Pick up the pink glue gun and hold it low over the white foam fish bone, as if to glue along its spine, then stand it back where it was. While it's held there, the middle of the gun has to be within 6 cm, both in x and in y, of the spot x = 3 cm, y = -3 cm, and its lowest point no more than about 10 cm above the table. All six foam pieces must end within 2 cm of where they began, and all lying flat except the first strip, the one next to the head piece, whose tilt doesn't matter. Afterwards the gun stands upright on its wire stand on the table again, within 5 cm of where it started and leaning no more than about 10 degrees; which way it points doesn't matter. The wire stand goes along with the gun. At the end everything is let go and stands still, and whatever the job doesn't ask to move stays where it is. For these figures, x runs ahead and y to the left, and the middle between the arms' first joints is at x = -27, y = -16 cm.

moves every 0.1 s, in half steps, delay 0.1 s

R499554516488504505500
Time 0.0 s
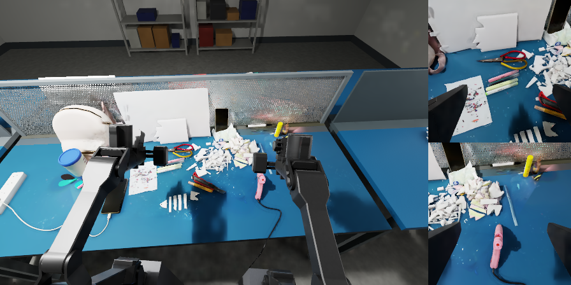C548 R556632350506564576600500493087 L442632358506566575600497495087

R498674536457510516500
R496770528435516522500
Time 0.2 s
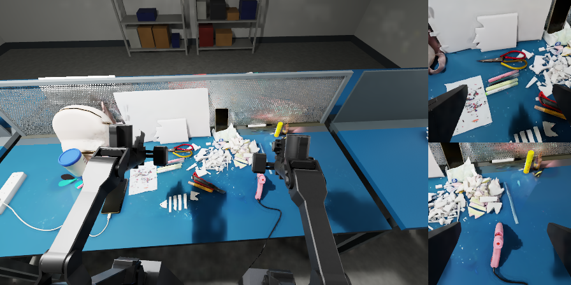C548 R556640352505569572600501491087 L442632358506566575600497495087

R494738500443516519500
R496612492473508509500
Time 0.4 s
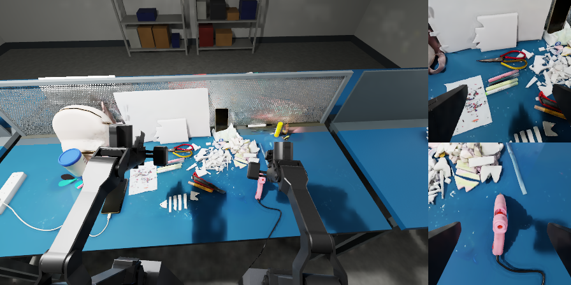C548 R555673352504587549598506482087 L442632358506566575600497495087

R498522498
R500496502
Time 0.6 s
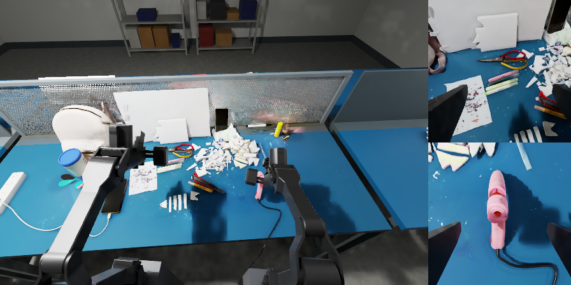C548 R555676352503588547598507480087 L442632358506566575600497495087

hold
hold
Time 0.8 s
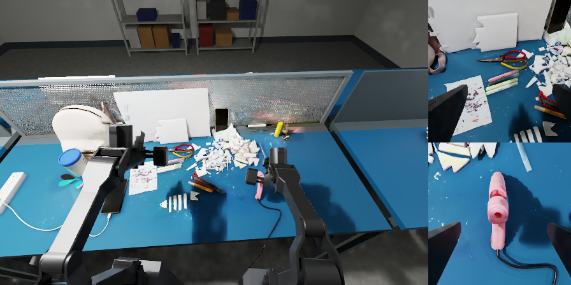C548 R555676352503588547598507481087 L442632358506566575600497495087

hold
R495506510500500500495
R493516516500500500495
R495520520
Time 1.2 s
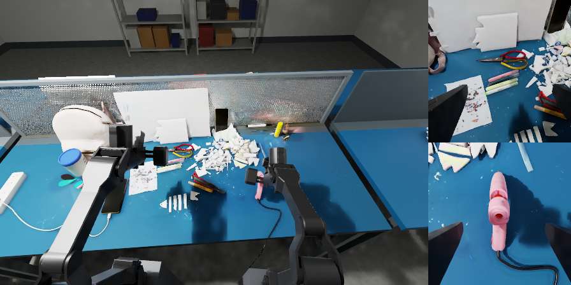C548 R554677353503588547598507482080 L442632358506566575600497495087

R497520518500498498491
R499520516500498498489
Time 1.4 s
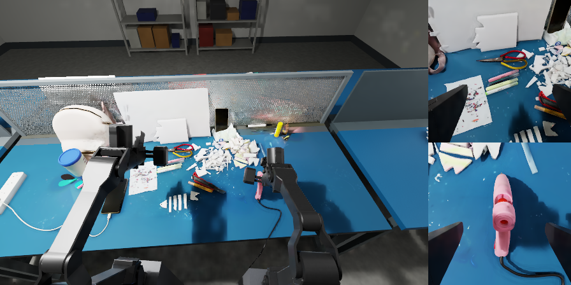C548 R554679355503588548598507482077 L442632358506566575600497495087

R497520514
R499516510
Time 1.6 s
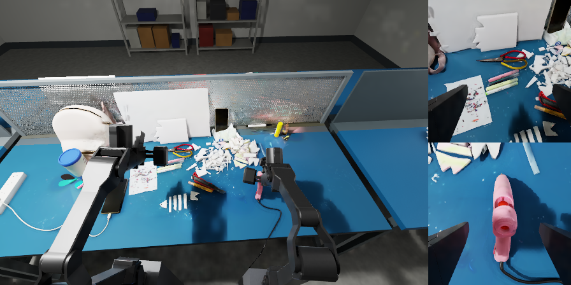C548 R554681356503588548598506482071 L442632358506566575600497495087

R500516508500500500489
R502516508500500500490
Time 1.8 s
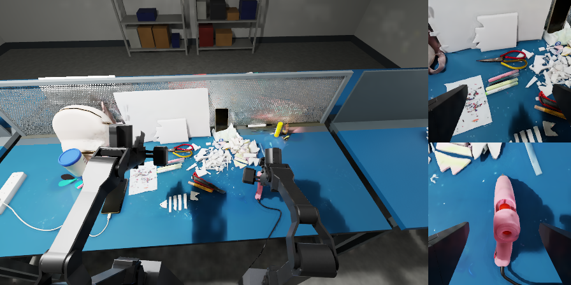C548 R554683357503588548598506482067 L442632358506566575600497495087

R502514508
R502512508
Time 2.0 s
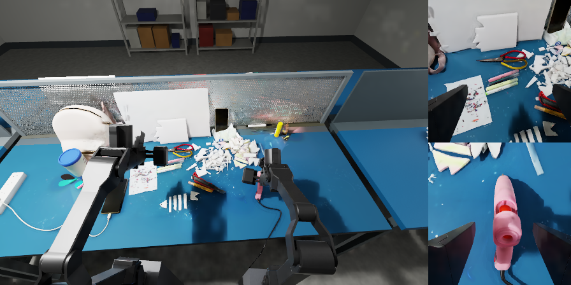C548 R554684358503588548598506482060 L442632358506566575600497495087

R500512506
R500510506
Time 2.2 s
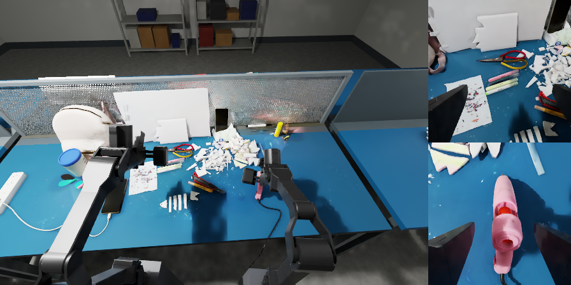C548 R554685359503588548598506482059 L442632358506566575600497495087

R500506506
R500506504500500500491
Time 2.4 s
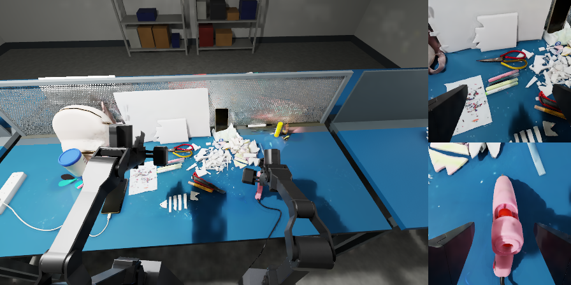C548 R554686359503588548598506482059 L442632358506566575600497495087

R500506504500500500491
R502508506
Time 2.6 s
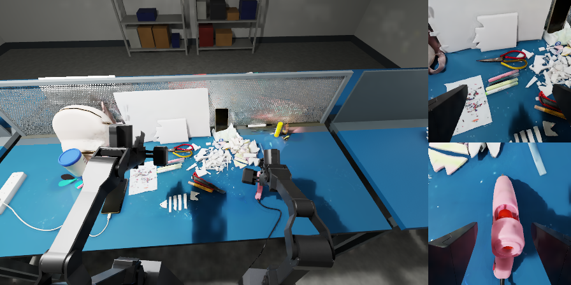C548 R554687360503588548598506482047 L442632358506566575600497495087

R500508506
R500508506
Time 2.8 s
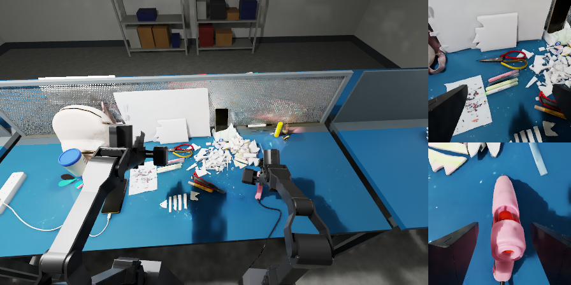C548 R554688360503588547598506482050 L442632358506566575600497495087

R500508504
R502508504
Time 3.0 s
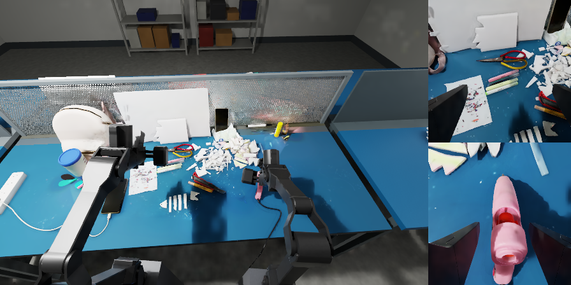C548 R554688360503588547598506482049 L442632358506566575600497495087

R500508504
R500508506
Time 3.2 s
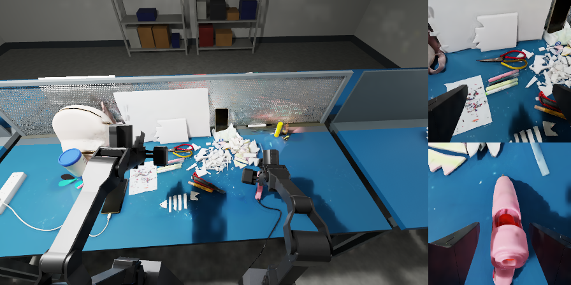C548 R554689361503588547598506482049 L442632358506566575600497495087

R500508504
R502504502500500500460
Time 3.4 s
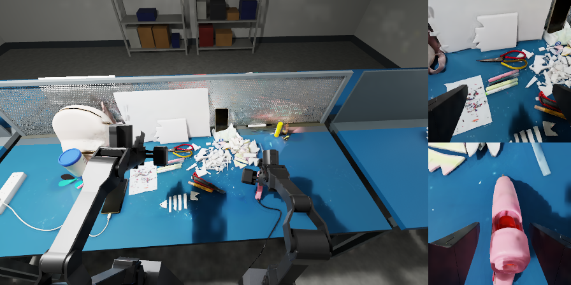C548 R554690361503588547598506482049 L442632358506566575600497495087

R500500500500500500460
R502500500500500500465
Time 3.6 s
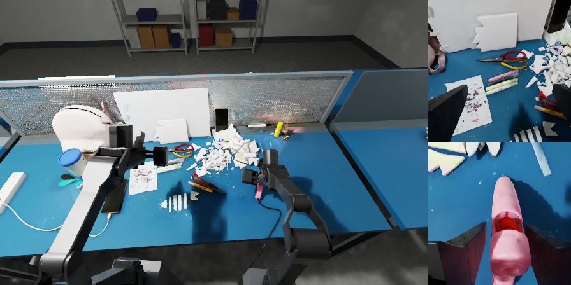C548 R554690361503588547598506482020 L442632358506566575600497495087

R500500500500500500481
R500500500500500500482
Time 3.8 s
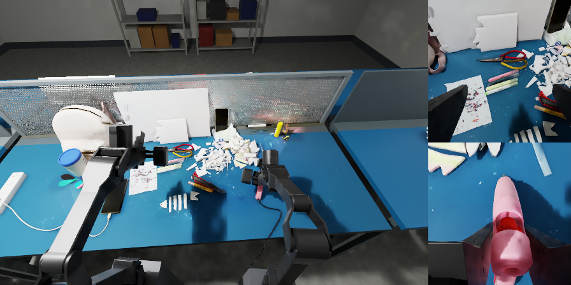C548 R554690361503588548598506482019 L442632358506566575600497495087

R500500500500500500482
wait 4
R500488502
R500476500
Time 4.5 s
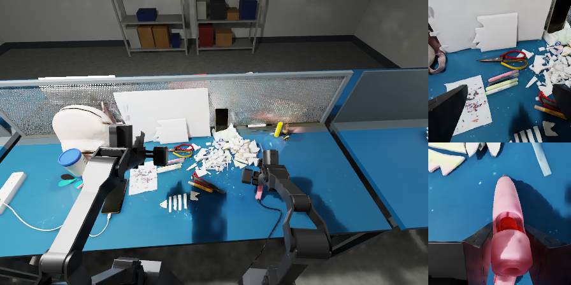C548 R554690361503588547598506482019 L442632358506566575600497495087

R500468502
R500476502
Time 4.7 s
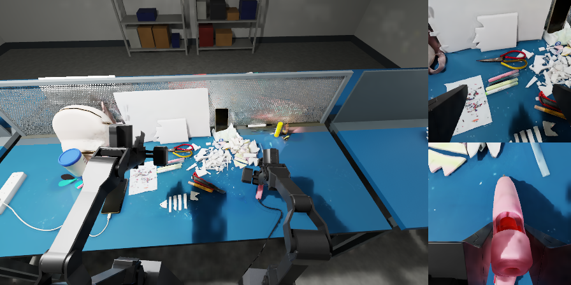C548 R554687361503588547598506482019 L442632358506566575600497495087

R500476502
R500472500
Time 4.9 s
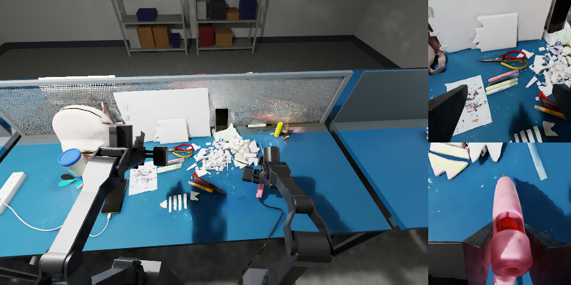C548 R554686361503588547598506482019 L442632358506566575600497495087

R500466502
R500476502
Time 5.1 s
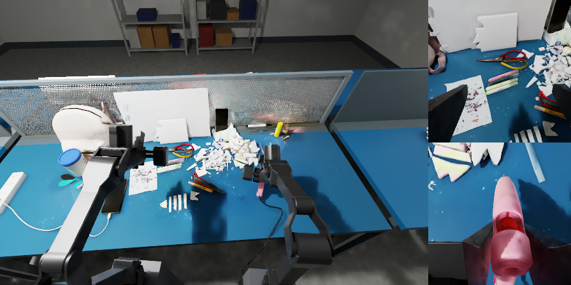C548 R554683361503588547598506482019 L442632358506566575600497495087

R502476502
R500470502
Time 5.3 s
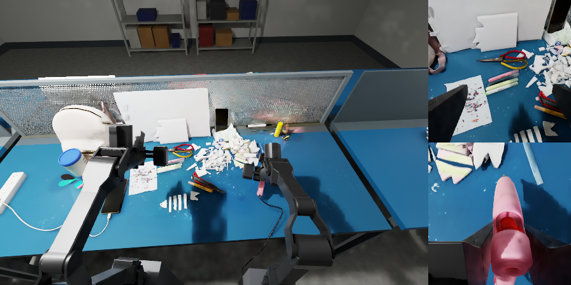C548 R554681361503588547598506482019 L442632358506566575600497495087

R500466502
R500476502
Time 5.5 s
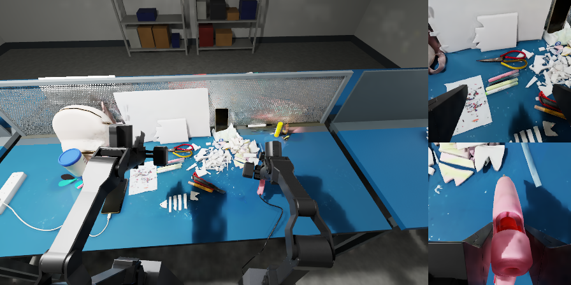C548 R554678361503588547598506482019 L442632358506566575600497495087

R502488502
R502494502
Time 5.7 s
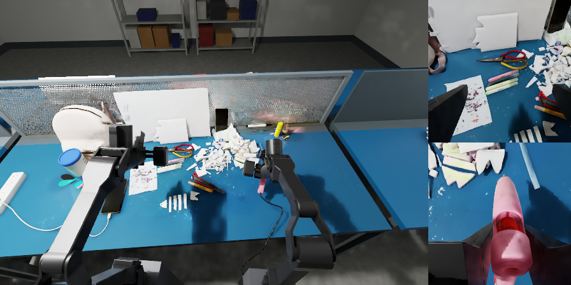C548 R554677362503588547598506482019 L442632358506566575600497495086

hold
R500496502
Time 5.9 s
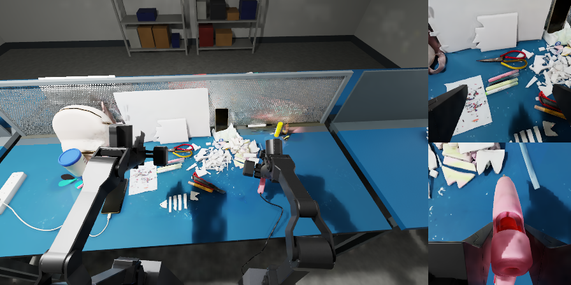C548 R554676362503588547598506482019 L442632358506566575600497495086

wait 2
R488498503500496500490
R448500507500478500490
R395500510498456500490
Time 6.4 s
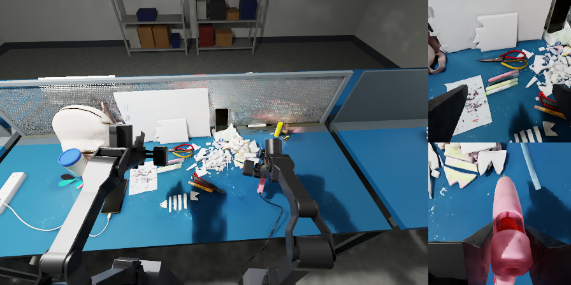C548 R552676362502588547599506485019 L442632358506566575600497495086

R343500505498436500490
R310500491498422500490
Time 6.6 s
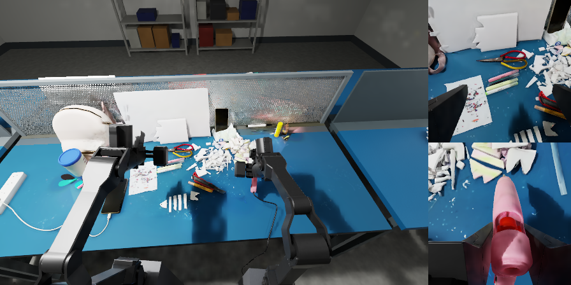C548 R540676363493589546600506502019 L442632358506566575600497495086

R287502468500414500490
R283504444500410500490
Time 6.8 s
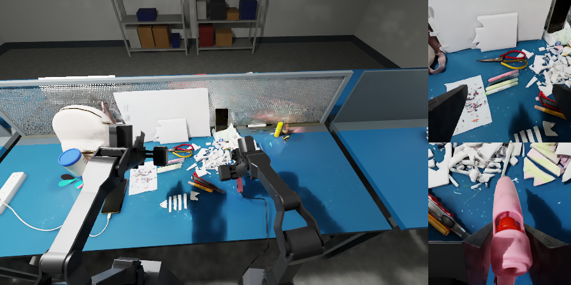C548 R514677361477589540592507538019 L442632358506566575600497495086

R288502422500410500490
R311502409500416502490
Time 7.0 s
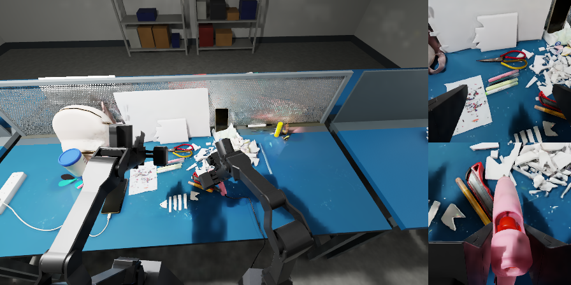C548 R497677355468589533581507558019 L442632358506566575600497495086

R343500407502428502490
R384502419502446502490
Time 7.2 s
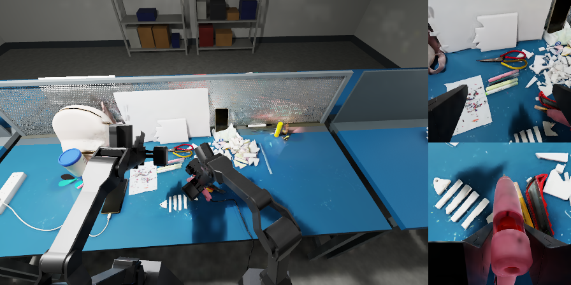C548 R479677346459589522561508579019 L442632358506566575600497495086

R433500448502468502490
R473502478500488500490
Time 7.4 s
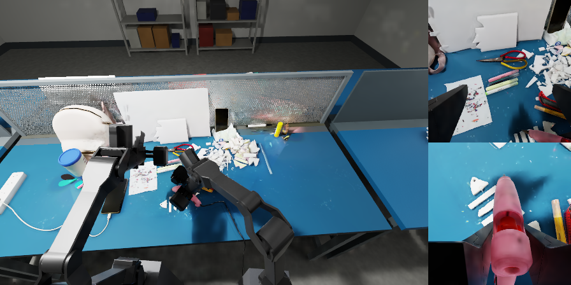C548 R469678339456588515547508588019 L442632358506566575600497495086

R494500498
hold
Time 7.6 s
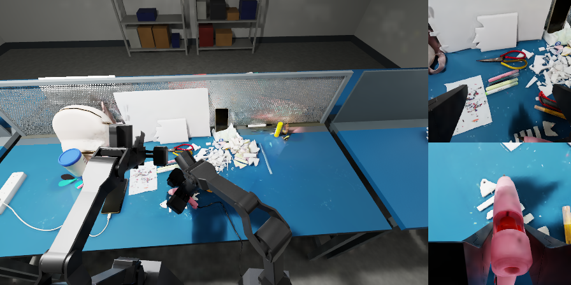C548 R467678337455588514544508589019 L442632358506566575600497495086

hold
hold
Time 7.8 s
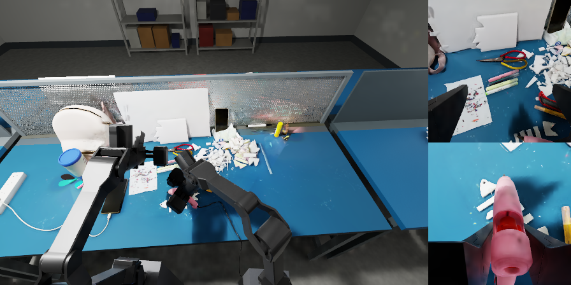C548 R467678337455588514544508589019 L442632358506566575600497495086

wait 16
R512502509500504500490
R544504535500520500490
R592502567500544500490
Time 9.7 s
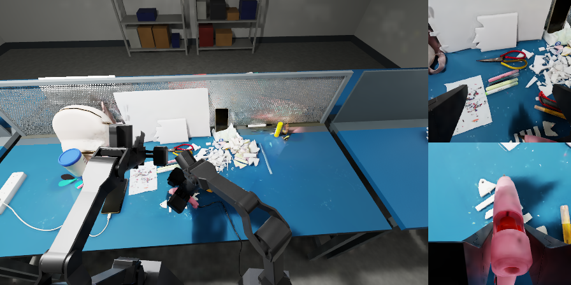C548 R468678339455588515546508588019 L442632358506566575600497495086

R637504588498564498490
R675506596498578498490
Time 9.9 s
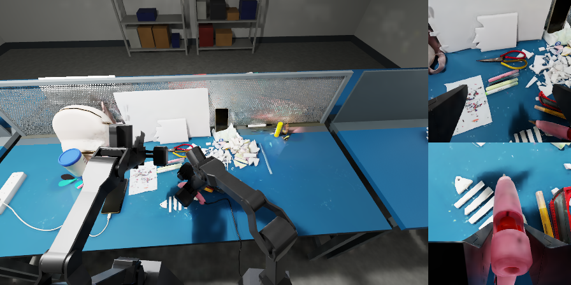C548 R479678346459588522561508579019 L442632358506566575600497495086

R701506588500586500490
R718506569500590500490
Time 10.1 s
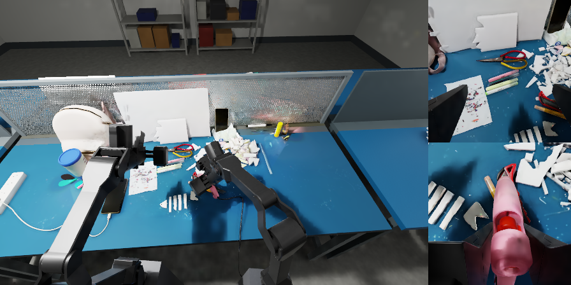C548 R498679356468589533581508559019 L442632358506566575600497495086

R720506543500590500490
R705506518500584500490
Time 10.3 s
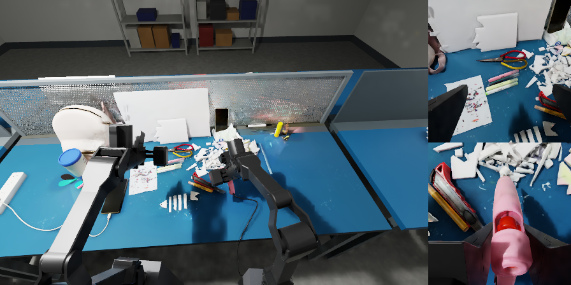C548 R520679362480589541595507530019 L442632358506566575600497495086

R674504502502572500490
R633504492502556500490
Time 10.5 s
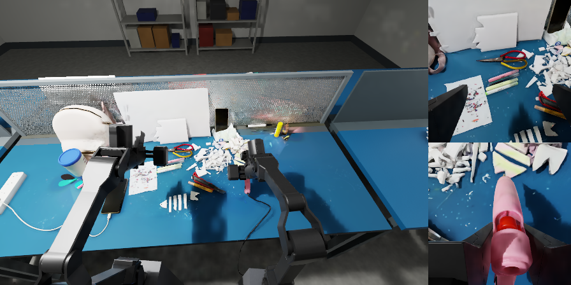C548 R544680363496589546600506496019 L442632358506566575600497495086

R581502489502534500490
R530500494502514500490
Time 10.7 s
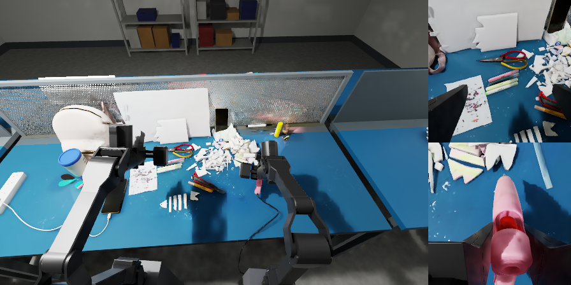C548 R552680362502588547599506485019 L442632358506566575600497495086

R506500498
hold
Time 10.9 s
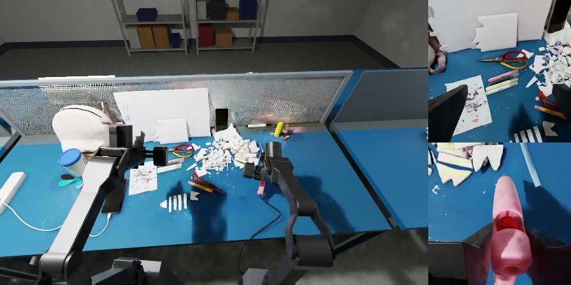C548 R554680362503588547598506482019 L442632358506566575600497495086

hold
hold
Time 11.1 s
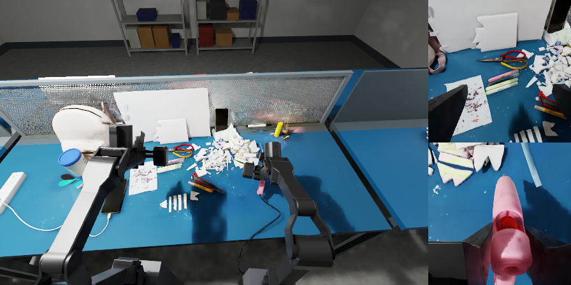C548 R554680362503588547598506482019 L442632358506566575600497495086

R500508500
R500514500
R500518500
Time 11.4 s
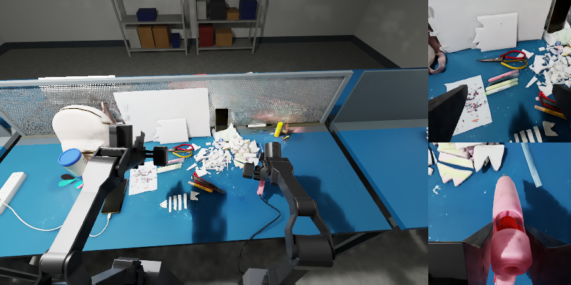C548 R554681362503588548598506482019 L442632358506566575600497495086

R500516500
R500518498
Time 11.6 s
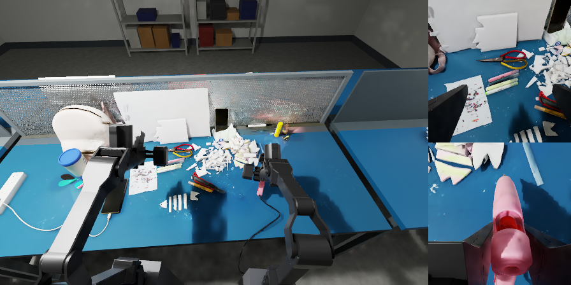C548 R554682362503588548598506482019 L442632358506566575600497495086

R500516498
R500514498
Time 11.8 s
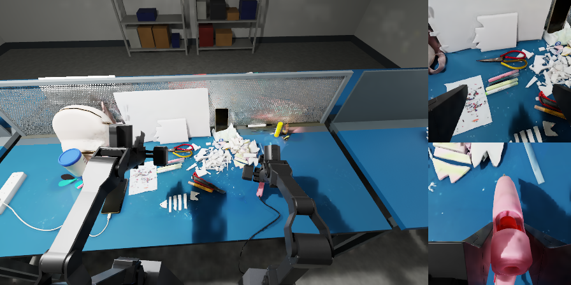C548 R554684361503588547598506482019 L442632358506566575600497495086

R500510500
R500510500
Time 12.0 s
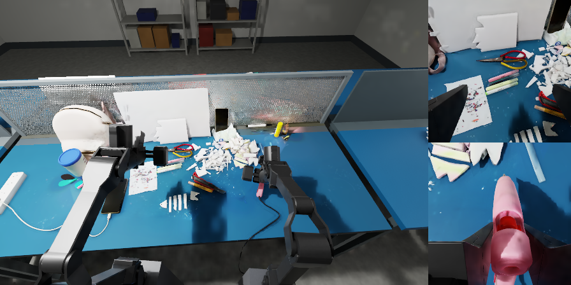C548 R554685362503588548598506482019 L442632358506566575600497495086

R500510500
R500510498
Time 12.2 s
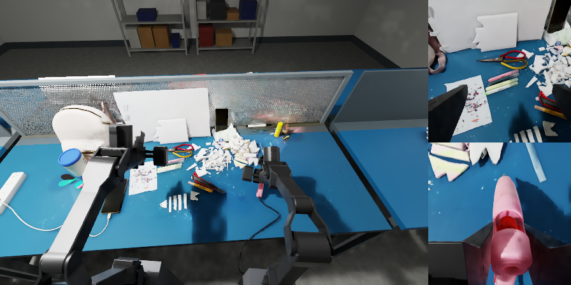C548 R554686362503588548598506482019 L442632358506566575600497495086

R500510500
R500512500
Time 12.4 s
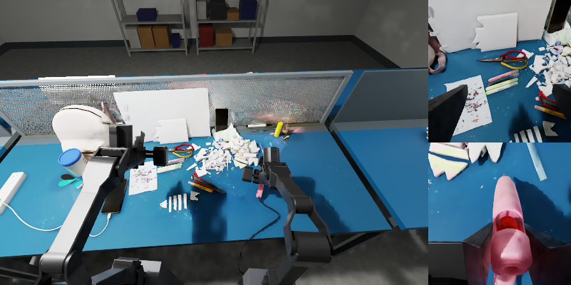C548 R554687361503588548598506482019 L442632358506566575600497495086

R500510500
R500512498
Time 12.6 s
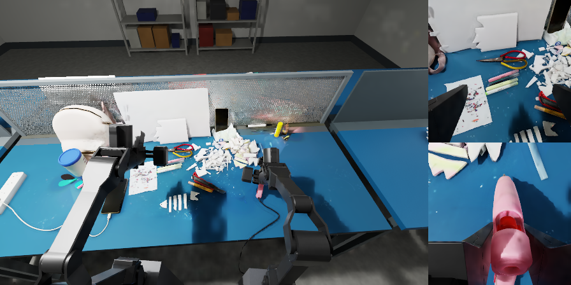C548 R554688361503588548598506482019 L442632358506566575600497495086

R500510500
R500512498
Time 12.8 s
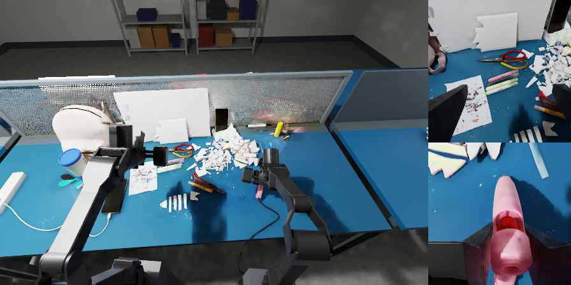C548 R554689361503588548598506482019 L442632358506566575600497495086

R498512498498498502490
R500510500
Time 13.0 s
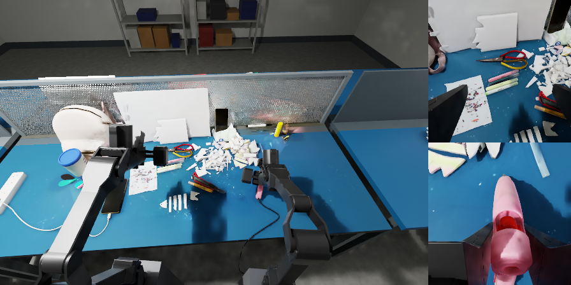C548 R554690361503588547598506482019 L442632358506566575600497495086

hold
hold
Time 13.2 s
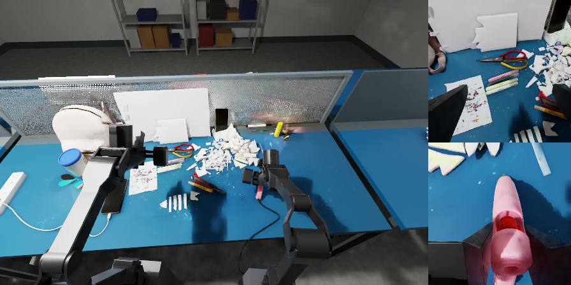C548 R554690361503588547598507482019 L442632358506566575600497495086

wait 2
R500500500500500500524
R500500498500500500524
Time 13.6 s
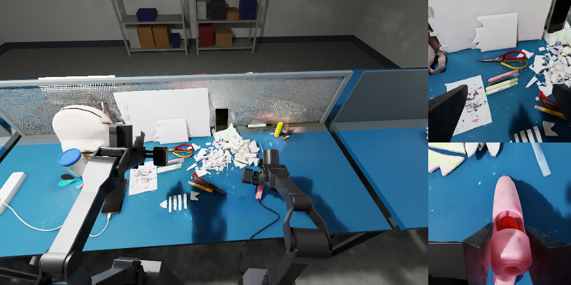C548 R554690361503588547598507482020 L442632358506566575600497495086

R500500498500500500522
hold
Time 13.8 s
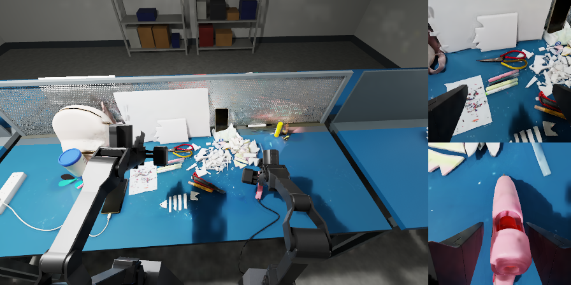C548 R554690361503588547598507482042 L442632358506566575600497495086

hold
hold
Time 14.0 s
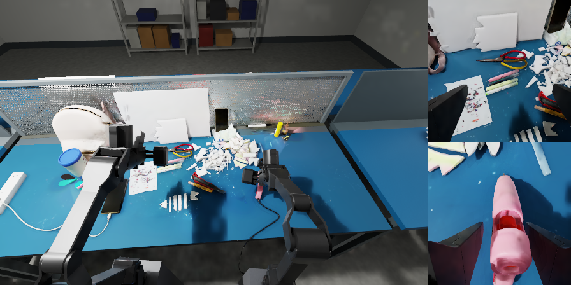C548 R554690361503588547598507482042 L442632358506566575600497495086

hold
R500492494500500500540
R499480488500500500540
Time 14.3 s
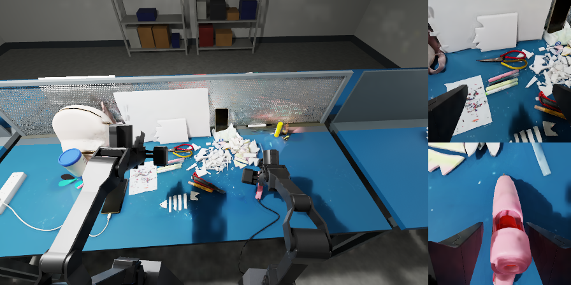C548 R554690361503588547598507482049 L442632358506566575600497495086

R499474484500500500530
R501474486500500500508
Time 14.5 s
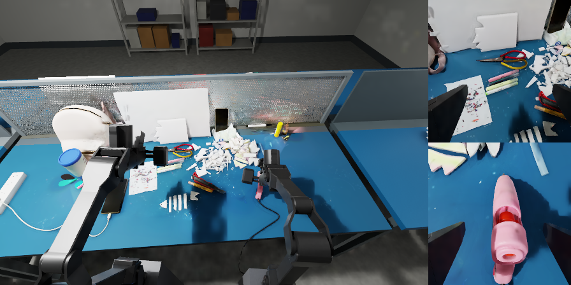C548 R554688360503588547598507482082 L442632358506566575600497495086

R500482492
R499484490
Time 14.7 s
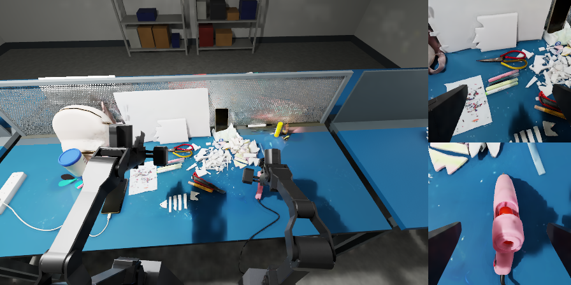C548 R554685358503588547598507482086 L442632358506566575600497495086

R501480486
R501472486
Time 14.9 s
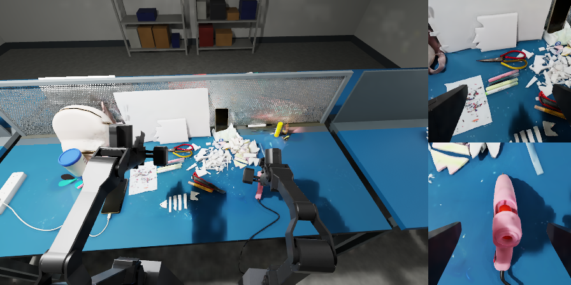C548 R554684358503588547598507482086 L442632358506566575600497495086

R499474486
R501484490
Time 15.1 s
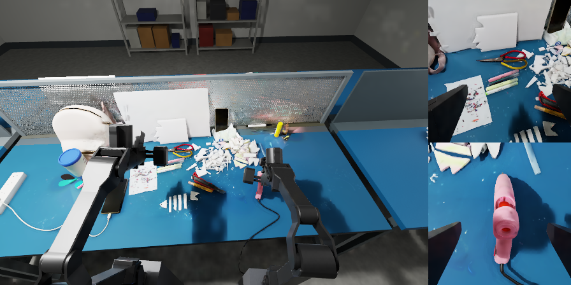C548 R554681356503588547598507482086 L442632358506566575600497495086

R501482490
R499478488
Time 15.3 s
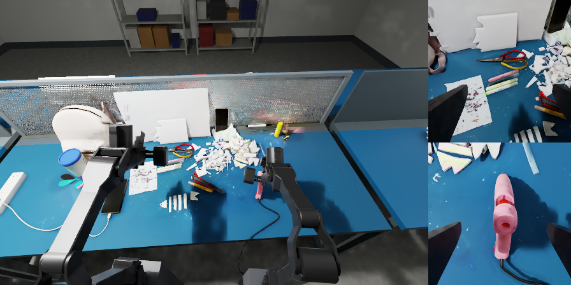C548 R554679355503588547598507482086 L442632358506566575600497495086

R499472486
R499474484
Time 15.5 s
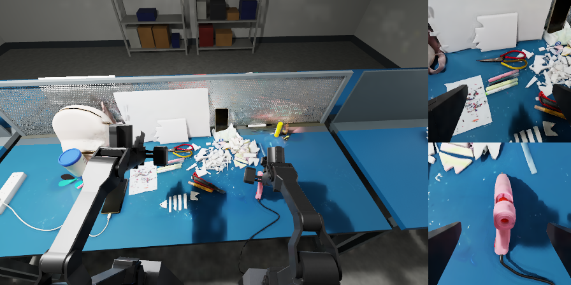C548 R554677354503588547598507482086 L442632358506566575600497495086

R501482490
R500494496
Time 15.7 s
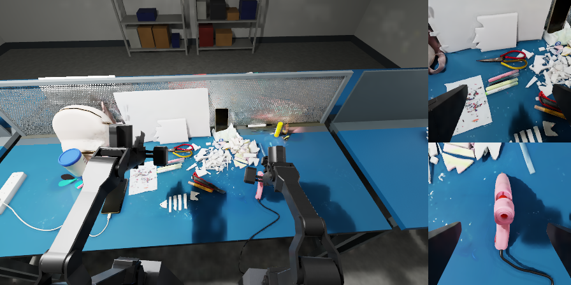C548 R554674352503588547598507482086 L442632358506566575600497495086

hold
hold
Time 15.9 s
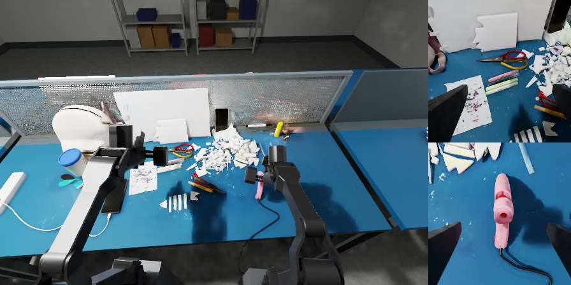C548 R554674352503588547598507482086 L442632358506566575600497495086

hold
hold
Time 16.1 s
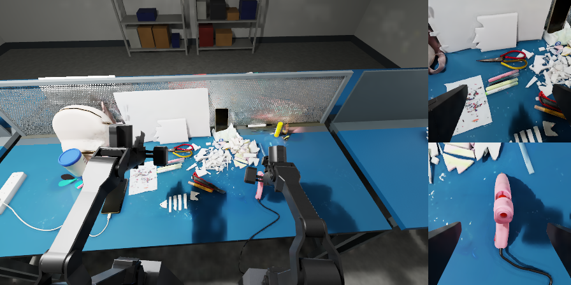C548 R554674352503588547598507482086 L442632358506566575600497495086

hold
hold
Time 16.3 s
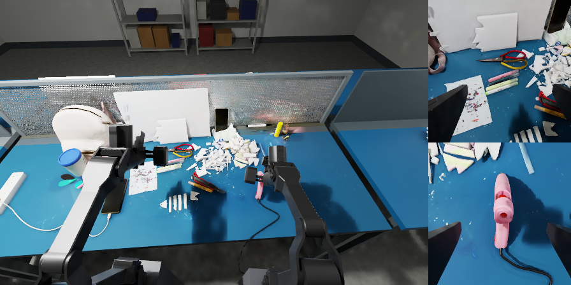C548 R554674352503588547598507482086 L442632358506566575600497495086

hold
hold
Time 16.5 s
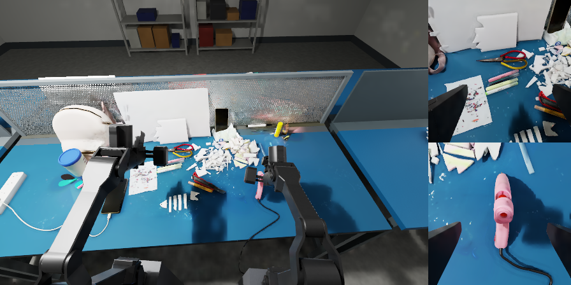C548 R554674352503588547598507482086 L442632358506566575600497495086

hold
hold
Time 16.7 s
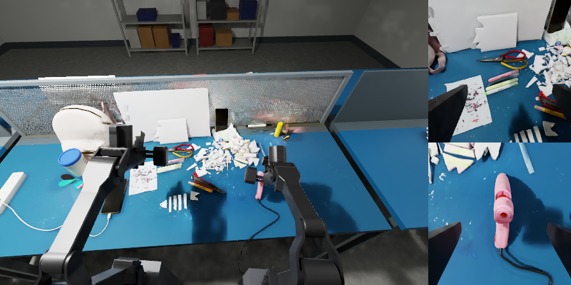C548 R554674352503588547598507482086 L442632358506566575600497495086

hold
hold
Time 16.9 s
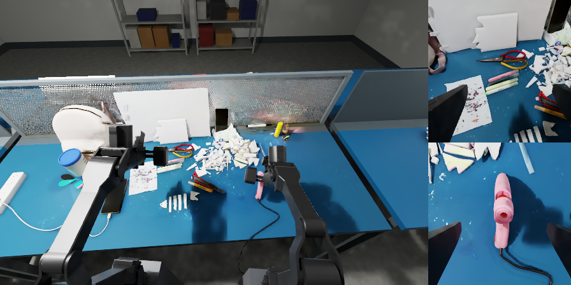C548 R554674352503588547598507482086 L442632358506566575600497495086

done
